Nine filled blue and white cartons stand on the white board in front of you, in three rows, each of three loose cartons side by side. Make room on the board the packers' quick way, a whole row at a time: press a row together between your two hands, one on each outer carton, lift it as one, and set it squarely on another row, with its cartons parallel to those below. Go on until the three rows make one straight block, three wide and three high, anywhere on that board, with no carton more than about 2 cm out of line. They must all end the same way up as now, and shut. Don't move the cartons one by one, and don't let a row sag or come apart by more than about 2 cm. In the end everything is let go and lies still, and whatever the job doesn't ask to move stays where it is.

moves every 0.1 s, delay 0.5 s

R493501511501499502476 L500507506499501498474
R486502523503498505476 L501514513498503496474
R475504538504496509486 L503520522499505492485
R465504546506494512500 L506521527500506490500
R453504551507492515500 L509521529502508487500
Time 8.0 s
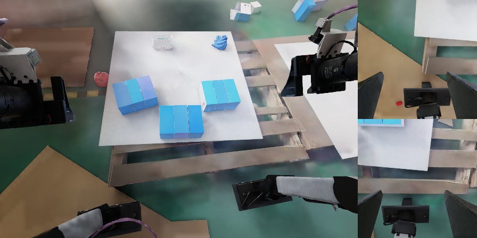C566 R595598321493588547599499516087 L425597292491588547599502515087

R446502553508491518500 L510520531503508486500
R439501551508491519500 L511521531503509484500
R436502548507490520500 L512522531503510484500
R431502543506489521500 L513522530504510483500
R430502540505488521500 L514521529505510483500
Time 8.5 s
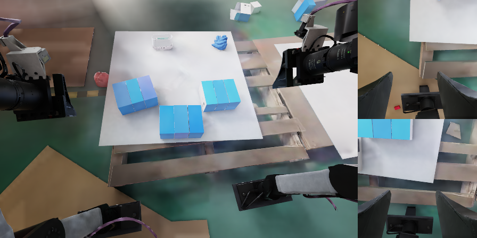C566 R589603333485587548598506520063 L426603299498589546599496511062

R427503535503488521500 L514520527505509482500
R425504531502487521500 L513520526505509482500
R423505525502486521500 L513520525505509482500
R422506521501485521500 L512520524506510481500
R421507514500484521500 L513520523506510481500
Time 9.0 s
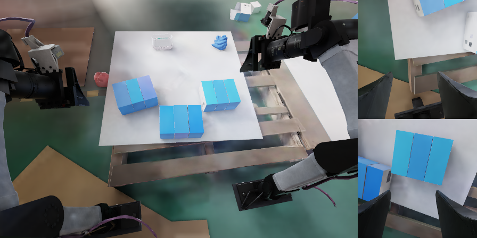C566 R565610354461577551591524533063 L428612312518585549598478502062

R420509509499484521500 L512520522507510481500
R421511502498483520500 L512519521508509481500
R423512497497482519500 L512518519508509481500
R425514491496481519500 L511518517508509480500
R427516486496481518500 L510518516508509480500
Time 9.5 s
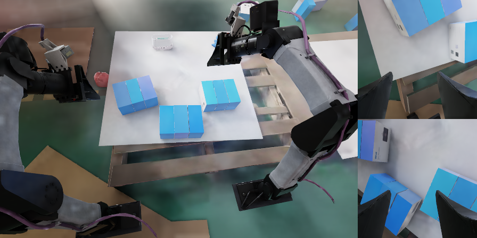C566 R536619366437564543576543548063 L432622323539577551591460491062

R431520480495480517500 L509520515508508480500
R434523476495480516500 L509522513509508481500
R445523476495482514500 L508522510508507483500
R455523478495484512500 L507522507507506485500
R471515485497489509500 L505517505505505488500
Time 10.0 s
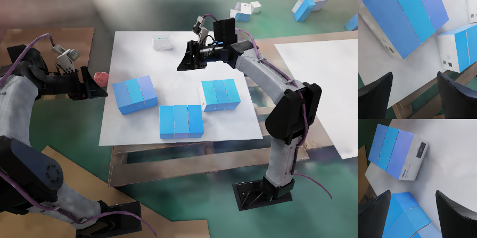C566 R506631367417549526553559561063 L434631333558562553580444478062

R482509491499492507500 L503514503504504491500
R490499496500495505500 L502507502504503494500
R493495497500496503500 L501502500503502495500
R494496498500497503500 L500500499502501496500
R494495499501498503500 L499500499502501496500
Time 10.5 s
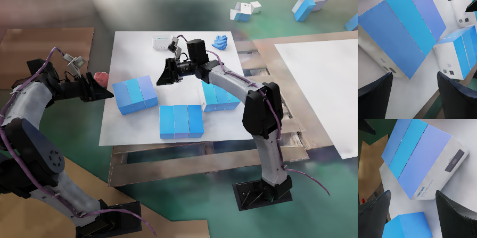C566 R484646359407535504530570565063 L437642338571546553567433468062

R494494499501498502500 L499500499502501497500
R494495499501498502500 L499500499502501497500
R495495499
R496496499
R497496500
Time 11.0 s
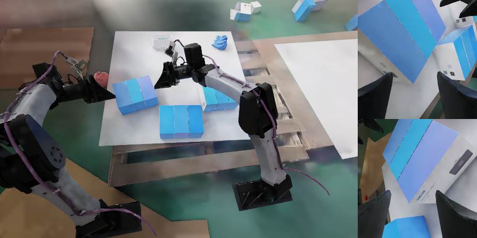C566 R482648357405533501525572565063 L437645339574543552564431465062

R498497501
R499498501
hold
hold
hold
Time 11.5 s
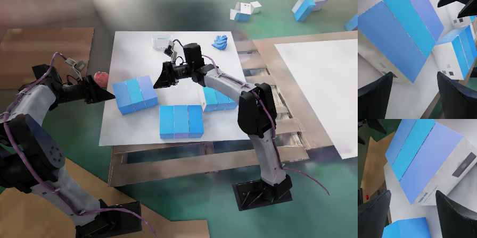C566 R481648357405531499523572565063 L437645339575540552562430464062

R499491501502500501500 L499495501501500501500
R499482502504500502500 L499489503503500502500
R499483502503500502500 L498489503503500502500
R500486501503500502500 L498489503503500501500
R500488500 L498489503503500501500
R501490500 L499489503503500501500
R501491499 L499489503
R501490499 L499489503
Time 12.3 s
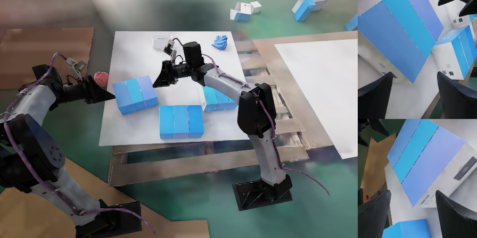C566 R480646357405530499522572566063 L437645339576539552562430463062

R501491499 L499490503
R501491499 L499490503
R501530495495500497500 L500524499497499499500
R502569490490500494500 L501558494492499496500
R501578489489500493500 L507568491489500495500
R500582488489500493500 L513569487485500494500
R499569489491501494500 L515550489489499496500
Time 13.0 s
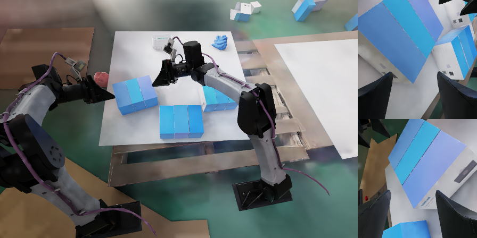C566 R480645358404529500521571567063 L437644339576539552562431463062

R498551491494501495500 L514534493492499498500
R497541493495502495500 L514531493491499500500
R495541494495502495500 L515533492490499502500
R488533486495499496500 L523520494493502502500
R481525479495496497500 L530506495495504501500
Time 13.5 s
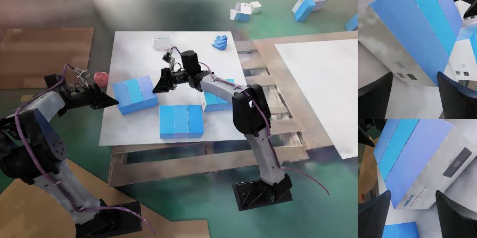C566 R479658356405530498522573565063 L437658340576538552560429463062

R475507472496493499500 L537497495496506499500
R472490467498490501500 L539489494497508497500
R474481468499490503500 L533482496499507496500
R474471469501489504500 L532475499502508496500
R475463469502489505500 L532467499503508495500
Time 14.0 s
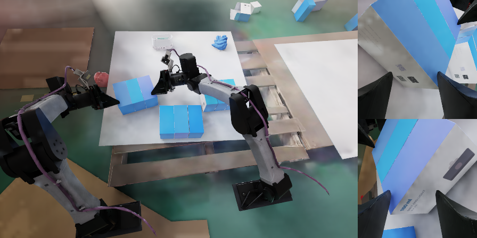C566 R477659355404529498520573566063 L438659341577534553558428462062

R475454469502488506500 L533459499504509494500
R478444470503489507500 L535449498505509493500
R481433473504489507500 L536440499506509493500
R486424474505489508500 L540433498506510493500
R491417478508490509500 L543430498505510493500
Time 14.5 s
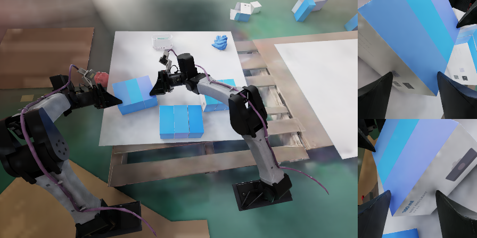C566 R476658354405530497522573565063 L441659341577537552559428463062

R494426477507490509500 L545436498505511492500
R497438475506490508500 L546444497505511492500
R493452474505489508500 L543458495503510491500
R489463472503488507500 L539468493502509491500
R487470470502488506500 L537473493501509491500
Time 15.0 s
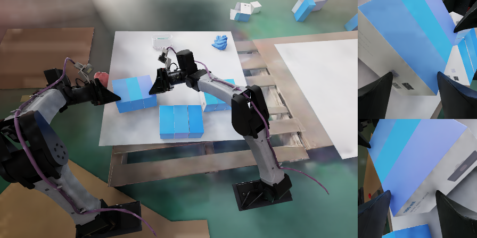C566 R476653353406533496523575561063 L441650341576538552561429464062

R486472469501488505500 L536474493502510492500
R486472470501488506500 L536474493503510492500
R485471471502488506500 L536474494503510492500
R485471471503489506500 L535473494503510492500
R485471472503489506500 L535473494503510492500
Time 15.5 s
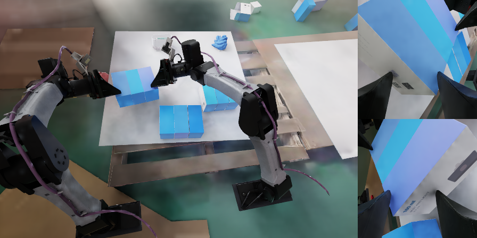C566 R479642354405531498522573564063 L444640342577538552560430462062

R487464469504491507500 L542467494504512493500
R488458467505494507500 L548460493505514494500
R500451467505493507500 L559457491505514494500
R509446468505491506500 L568455489505513492500
R521446470504490507500 L579454487504513492500
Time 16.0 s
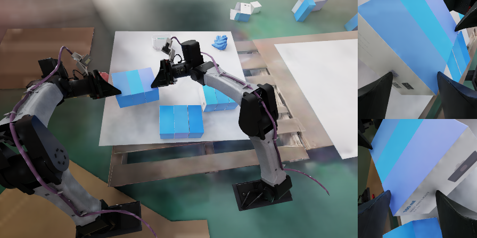C566 R479643354405531497523574563063 L444641342577538552560429463062

R529448470504489507500 L586458482500513491500
R534457468503489507500 L590466480497513490500
R535464468503489507500 L590473479496514490500
R535470467503489507500 L590477477495514491500
R535473466503489507500 L588479476496513492500
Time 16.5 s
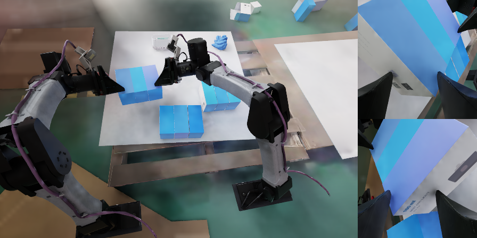C566 R485637354405531502525572565063 L450635344576539552562433459062

R535474467503489507500 L588484478496513493500
R535474467503488508500 L588489479495513493500
R534476468504488509500 L588488481496513493500
R534477469504488509500 L587488483497513494500
R533479469504489509500 L587490482497513494500
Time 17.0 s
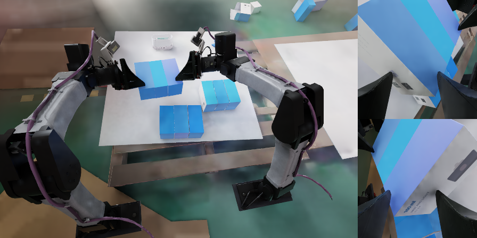C566 R507629355405530508528571564063 L472628345578538549560435454062

R533479470505489510500 L587491485498513494500
R532476473506489511500 L587492485498513495500
R531473475507489512500 L587492484498513495500
R530479479507489512500 L586492484499512495500
R530483483506490513500 L586492483500512495500
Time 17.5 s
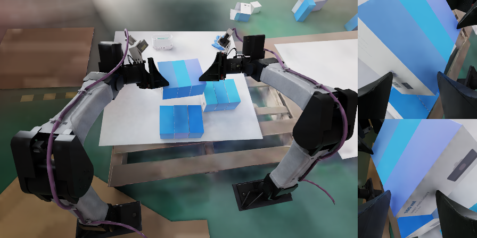C566 R530627354405529514531571563063 L495626346581537545558435450062

R530480489509492514500 L586492482499511495500
R529477495512493515500 L585493482499511496500
R524479496511493515500 L580494481499510496500
R519481498511493515500 L575495479499510496500
R507482501512493515500 L563495479499509497500
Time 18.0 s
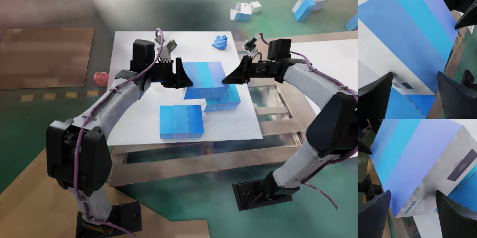C566 R554629352407530519536573559063 L518627346584537540554435447062

R498481503513494515500 L555495479499508497500
R488480502511494515500 L544494478499508496500
R483478500507494515500 L539493477498509496500
R480479499504494516500 L536493476498509496500
R479480499503495516500 L535493476498509496500
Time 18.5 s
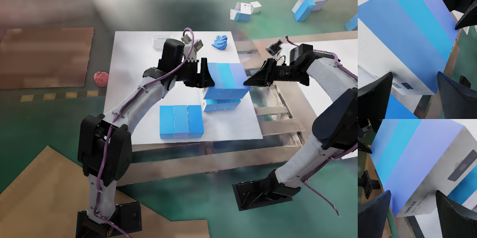C566 R574628352408530524538572558063 L538626348586536536551436443062

R479480499502495516500 L535494476498509496500
R479480498501495516500 L535494476498509496500
R479481498501495516500 L535494475499509496500
R479481498501496516500 L535494475499509496500
R478490497498496517500 L533501473497507496500
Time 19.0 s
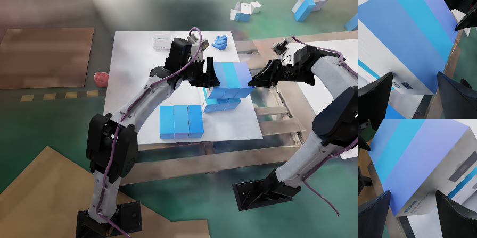C566 R578628352408529524538566565063 L542627349585537537552436443062

R476498495494496519500 L531508471496506496500
R476509492490495518500 L530520471493507496500
R475513491488495517500 L530527470490508497500
R475509493490496516500 L531518471492509496500
R476505492493496515500 L531518472494509496500
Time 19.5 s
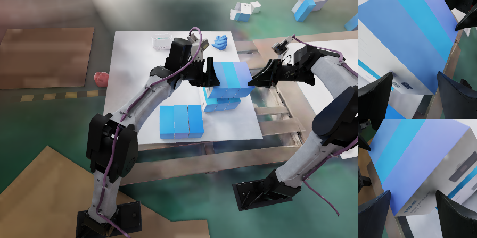C566 R578628353407529525538565566063 L542627349585537537552436443062

R475504491494496515500 L531518472495509496500
R477504491494496514500 L529520473494509497500
R478503491494496514500 L527520473494508498500
R479502491494496513500 L526519474494508498500
R479504492494496512500 L526520474493508498500
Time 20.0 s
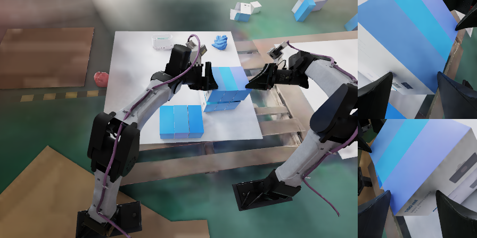C566 R578635353407528524537569563063 L542633349585538537553434446062

R480505492494496512500 L525520475493507499500
R481506492494496511500 L524522476493507499500
R481508492494496511500 L523524477493507499500
R482509493494496510500 L523526477493506499500
R482509493494496510500 L523525476493506499500
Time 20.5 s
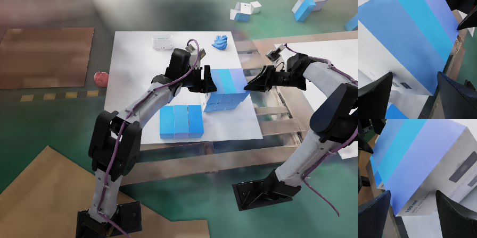C566 R578637353407528524537569562063 L542637349585538537553434447062

R482509493493496510500 L523525476493507500500
R482509492493497510500 L523524476493507500500
R482509493493497510500 L524523476493507500500
R481509491492496510500 L524523476493507500500
R481509491492496509500 L524523476493507500500
R481509492493496509500 L524523476493507500500
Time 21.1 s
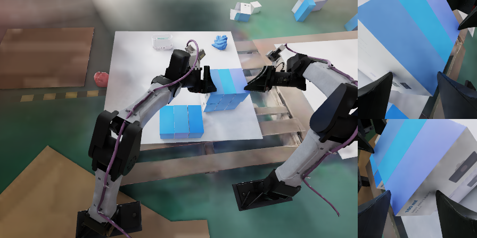C566 R578637353407528524537569563063 L541637349585538537553434447062

R481509492493496509500 L524523476493507500500
R491509496495498506500 L513522484493503501500
R501509500497499502500 L503521492494500502500
R507510501497500501500 L494515493495499503500
R514511503496500500500 L486509495497498503500
R521503504497501500500 L480500493497498503500
R527497505 L475489493498498503500
R521480507507500497507 L479482496500498502500
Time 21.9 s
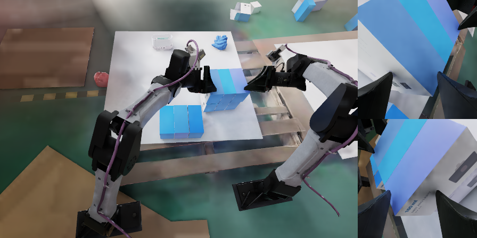C566 R578637353407527524536569563063 L541637349585538537553434447062

R511468509513499495507 L487477499503499500500
R494460504514497492505 L485482493502500501500
R481453497513497489500 L479488488500500502500
R462454481508497486500 L463488483
R449459468501498485500 L451489480500500502500
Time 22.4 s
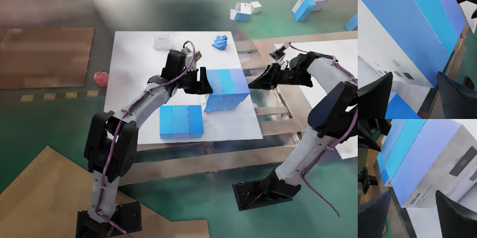C566 R582633353407528522536572559064 L537638347584541536555433450062

R443480453492504488500 L443493473
R444501450487509489500 L441496468500502501500
R448521447482515493500 L443502460
R450531448482519496500 L446506456501504499500
R456543450481522502500 L451511453501504498500
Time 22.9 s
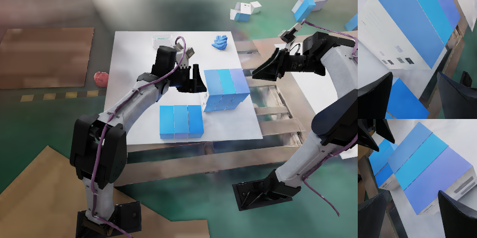C566 R576616353409534525540551576070 L528633344583542536555433451062

R460552452481524506500 L454515452502504497500
R468564457479524511500 L462520453502504496500
R473571461479523514500 L467523455503504496500
R484573473479520512500 L478525464502504496500
R492572481479516509500 L485526473502503497500
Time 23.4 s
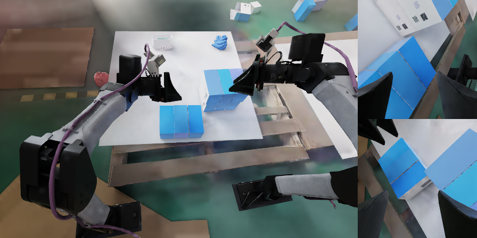C566 R550613333414541531548542577070 L503633331583542536555432452062

R499557493484513505500 L493520483502503498500
R502549498487509501500 L497516488
R504534500490507499500 L500510493
R505525500492505498500 L500510493
R505519499494504498500 L500510493
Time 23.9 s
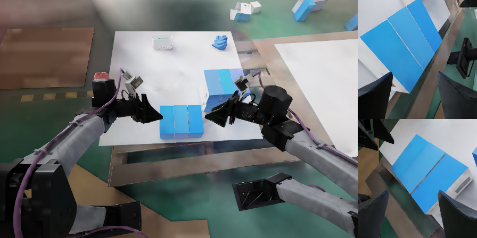C566 R534632316414529543551557565070 L488641316586537535551430450062

R504518499495503497500 L499511493
R505519498495503497500 L499511493
R505519498495503497500 L499511493
R504515499496502498500 L500508495
R502508500498502499500 L500505498
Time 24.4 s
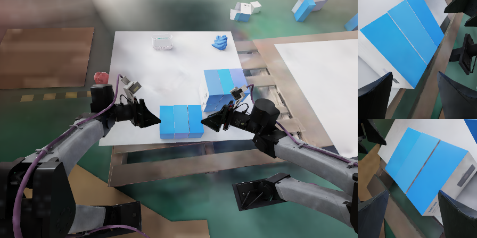C566 R533641316416528546552564556070 L487643314587535534548431446062

R501503501 L500503499
L499502500
L500502500
hold
hold
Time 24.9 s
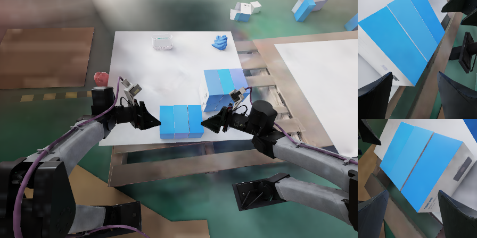C566 R534645315417532547555565552070 L487645313587535533548430447062

R499496501501499500500 L499497502501500500500
R499491502502499501500 L499492504503500500500
R499491503 L500492504503500500500
R499492503 L500493504
R499492503 L500493504
R499492503 L500493504
R499492503 L500493504
R499492503 L500493504
R499492503 L500493503
R499492503 L500493503
R500518497498500499500 L501522498498500500500
R501544491494501497500 L503550492493501500500
R501556489492501497500 L505562486488501500500
R501560484490501496500 L508564480484500500500
R499542488493501497500 L509543485490500500500
R498532490495501497500 L511531488492500500500
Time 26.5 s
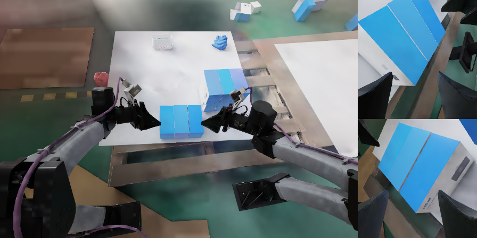C566 R534645316418531548555565552070 L486645313587535534548431446062

R497524491496501498500 L512528486490500500500
R497522492496502497500 L512530484489500501500
R492510491496499499500 L517519483491502501500
R486498491498497500500 L521508482493504500500
R482491486498492502500 L526500478493507498500
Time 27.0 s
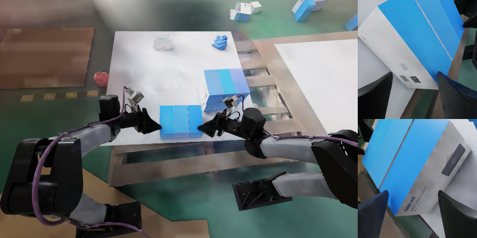C566 R533658315418532547555566552070 L487658314587534534548431446062

R477483482499488505500 L527492477493510495500
R478479483500488506500 L523486480495510495500
R479476484502488507500 L523481482497510494500
R478469485503488507500 L523474483499511493500
R478463486503488508500 L523467483500512492500
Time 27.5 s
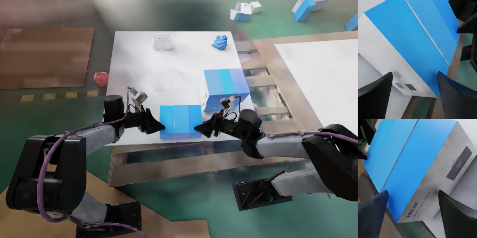C566 R530658315417531547554566552070 L491658314589532533546430445062

R478452487504488508500 L522456483501512492500
R478443488505489509500 L520447485503512492500
R477434489507489510500 L519439485504512491500
R477431489507490510500 L517435485505512491500
R477436488506490509500 L517441485504512491500
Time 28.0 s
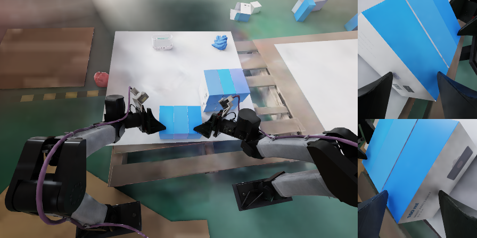C566 R529658313418534545555566550071 L491658313588534532547429447062

R477442488506490509500 L518447484504513490500
R478454488506489509500 L519459484504513490500
R479463488505489509500 L519468483503513490500
R480468487504489509500 L520473482502513490500
R480468487504489509500 L520474482501513490500
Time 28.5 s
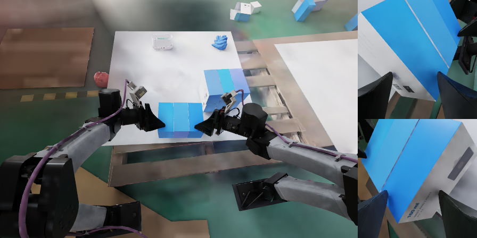C566 R528647312417535544555567550071 L491646312588536532548429449062

R480468487504489509500 L520474482501513490500
R480468487504489509500 L520474482501513490500
R480469487504489509500 L520474482501513490500
R480468487504489509500 L520474482501513490500
R478461485505491509500 L520466481501514490500
R477454484507493509500 L520459480501514490500
R479440486508492509500 L521445481502513490500
R483430490509490509500 L523434482503512490500
R485421492509489509500 L525425482504512490500
R486417492509488508500 L528421481504512490500
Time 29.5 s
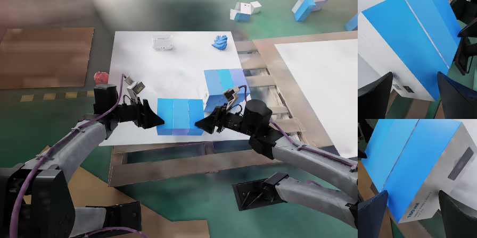C566 R528641312418534545555566550071 L490641312588535533548430448062

R489417491508488508500 L530420480503512490500
R490417490508488508500 L531420480502512490500
R495425495507487508500 L537428485499512491500
R500431500505487507500 L543436491497512491500
R511447508505486507500 L556451499498512492500
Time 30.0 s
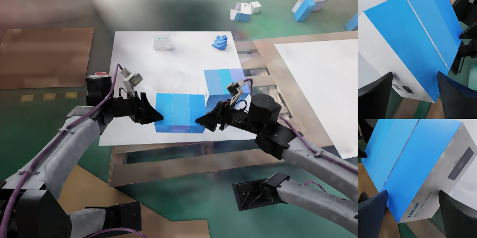C566 R527629312419535547557565550071 L490628312587536533549430448062

R519463514505484507500 L566469507496511492500
R524481516504482506500 L573490510493510493500
R523489513504480506500 L574500511492509494500
R520490511505478507500 L572502510493508495500
R518488509506478508500 L572499509495507495500
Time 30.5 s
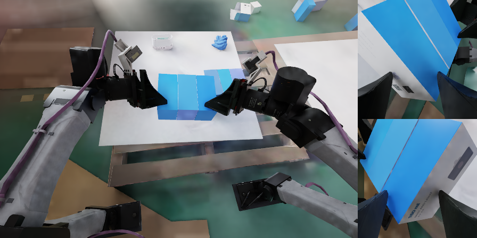C566 R532606317418532548556565552071 L494605316587534536549434444062

R517485509507477510500 L572497509496507495500
R516484510508477510500 L573497508497507495500
R515482511508478511500 L574498507497507495500
R513481512509478512500 L574499506497506495500
R509478510509479512500 L571497503497506495500
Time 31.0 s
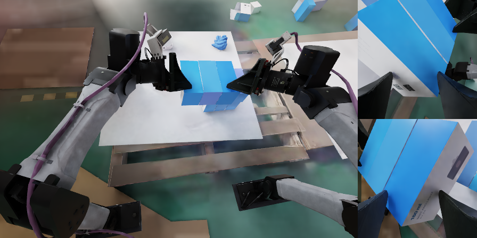C566 R551606333419533548557566550072 L513604329587533536549433444062

R504476508509479513500 L567496500497507495500
R494475501510480513500 L558495493497508496500
R487474497510480513500 L551495488498508496500
R479474489508481513500 L542494482498508496500
R474473486507482514500 L538494478498509495500
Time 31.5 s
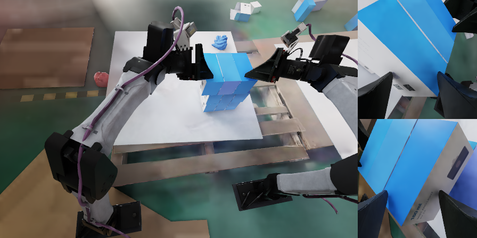C566 R569609347417532546554566552072 L531607342586533539551433445062

R472474483506483514500 L535495476497509495500
R471475483504483514500 L535495475497510495500
R471475483504483514500 L535495475497510496500
R471475483504483514500 L535495475498510496500
R471475483504484514500 L535495475498510496500
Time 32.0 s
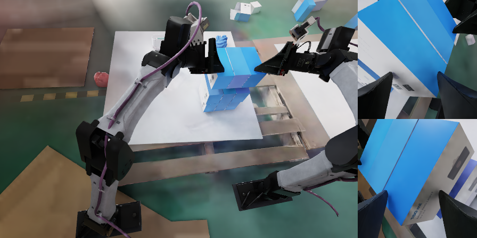C566 R577609354416531544553564556072 L540608349585533541552434446062

R471476483503484514500 L535496475498510496500
R471477483503484515500 L535496475498510496500
R472486481501484516500 L533495471498509495500
R473496479499484517500 L532493468499509494500
R472506477496484516500 L532505468496509495500
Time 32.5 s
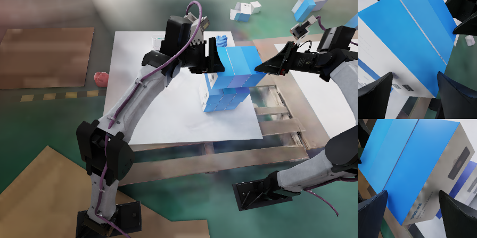C566 R577609354416530544553562558072 L540607349585533541552433447062

R470511478494484515500 L531510466494510496500
R470503480497484515500 L531498466496511495500
R470501481498485515500 L531492466498511494500
R470502481499485515500 L531490466500511494500
R472502481497486514500 L530492467499511494500
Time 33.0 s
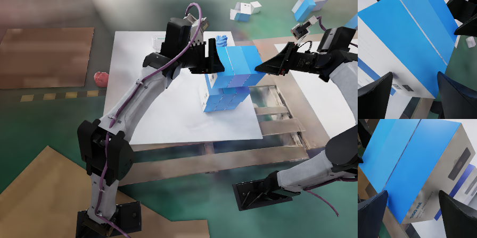C566 R578610355415529544552562559072 L540610350584533542552433447062

R473500481496487513500 L528491467498510495500
R474498482496487513500 L528490468498510495500
R474500483496488513500 L527491468498510496500
R475501484496489513500 L526493469497509496500
R476502484495489512500 L526495470497509496500
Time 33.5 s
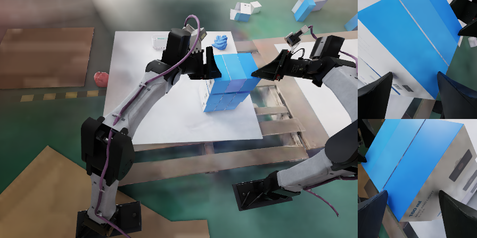C566 R578617354415530543551563558072 L540617350584535542553432450062

R477503483494490512500 L525498471497509497500
R477503484494490511500 L525499471496509497500
R477503484494490511500 L525499471496509497500
R477503484494490511500 L525499471496509497500
R477503484494490511500 L525499471496509497500
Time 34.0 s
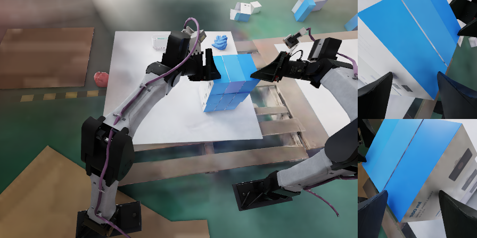C566 R578618354415529543551562559072 L540618350584534542553432449062

R477503484494490511500 L525499471496509497500
R477503484494490511500 L525499471496509497500
R477503484494490511500 L525499471496509497500
R477503484494490511500 L525499471496509497500
R477503484494490511500 L525499471496509497500
R488503491495494507500 L513502481496505499500
R500504498497498503500 L502505490496501501500
R507504501497499502500 L494506492496500502500
R514504504498500501500 L485506494496498503500
R519497506 L480490494498499502500
R525489506 L476473496501499500500
R532481504505503500500 L468475492502498500500
R537477502508506499500 L463480486501497500500
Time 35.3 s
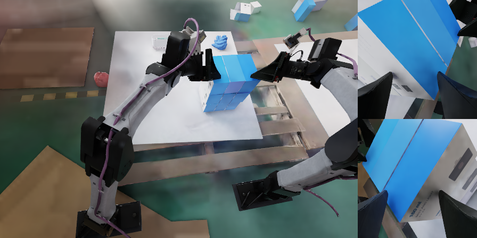C566 R578618354414530543551564558071 L540619350584534542553432449062

R535481496506507500500 L465487480
R530483492504507500500 L470492481499499500500
R518488492502505501500 L480496484
R511490494502503501500 L487498486500501499500
R503492495 L494499489
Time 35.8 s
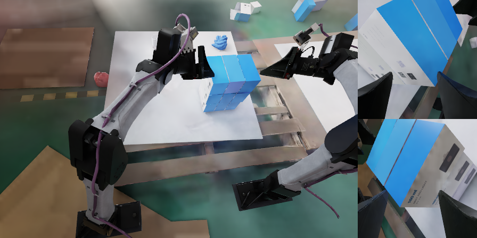C566 R587614355416531545553565554071 L532615349582536544556432452062

R501494496 L497501491
R499494496 L498502493
R499494496 L498502494
R499494496 L498501494
R499494496 L498500495
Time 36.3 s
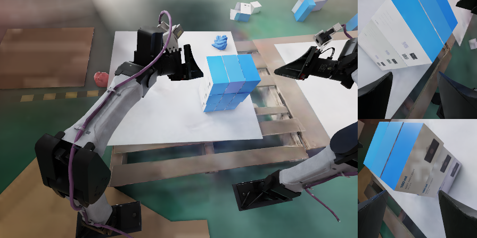C566 R598611354421531553558565549071 L522611344581535547556432453062

R499495497 L498500496
R499497497 L499500497
R499499498
hold
hold
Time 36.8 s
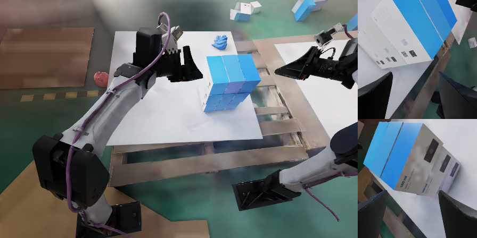C566 R598611354421531553559564549071 L521611343582535546556432453062

R500502500
R500502500
R500502500
R500502500
hold
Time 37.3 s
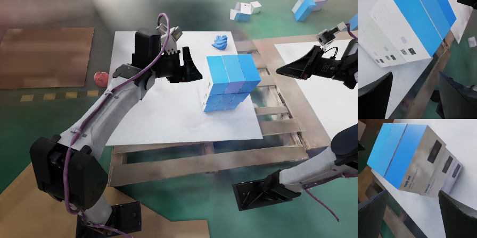C566 R598609353421529553558564550071 L521611342582535546556432453062

hold
hold
hold
hold
hold
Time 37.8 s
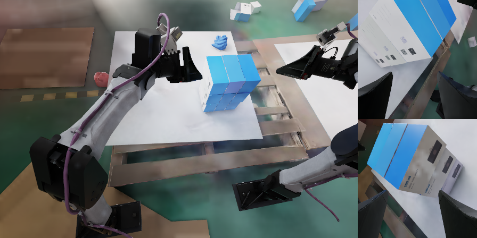C566 R598609353421529553558564550071 L521611342582535546556432453062

hold
hold
hold
hold
hold
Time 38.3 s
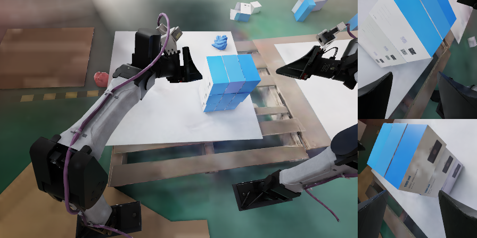C566 R598609353421529553558565550071 L521611342582535546556432453062

hold
hold
hold
hold
hold
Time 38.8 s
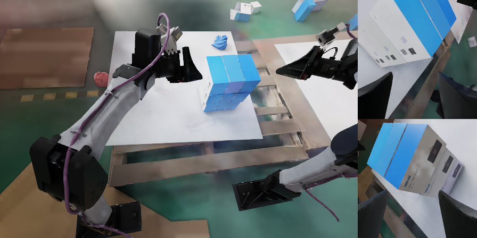C566 R598610353421529553558565550071 L521611342582535546556432453062

done
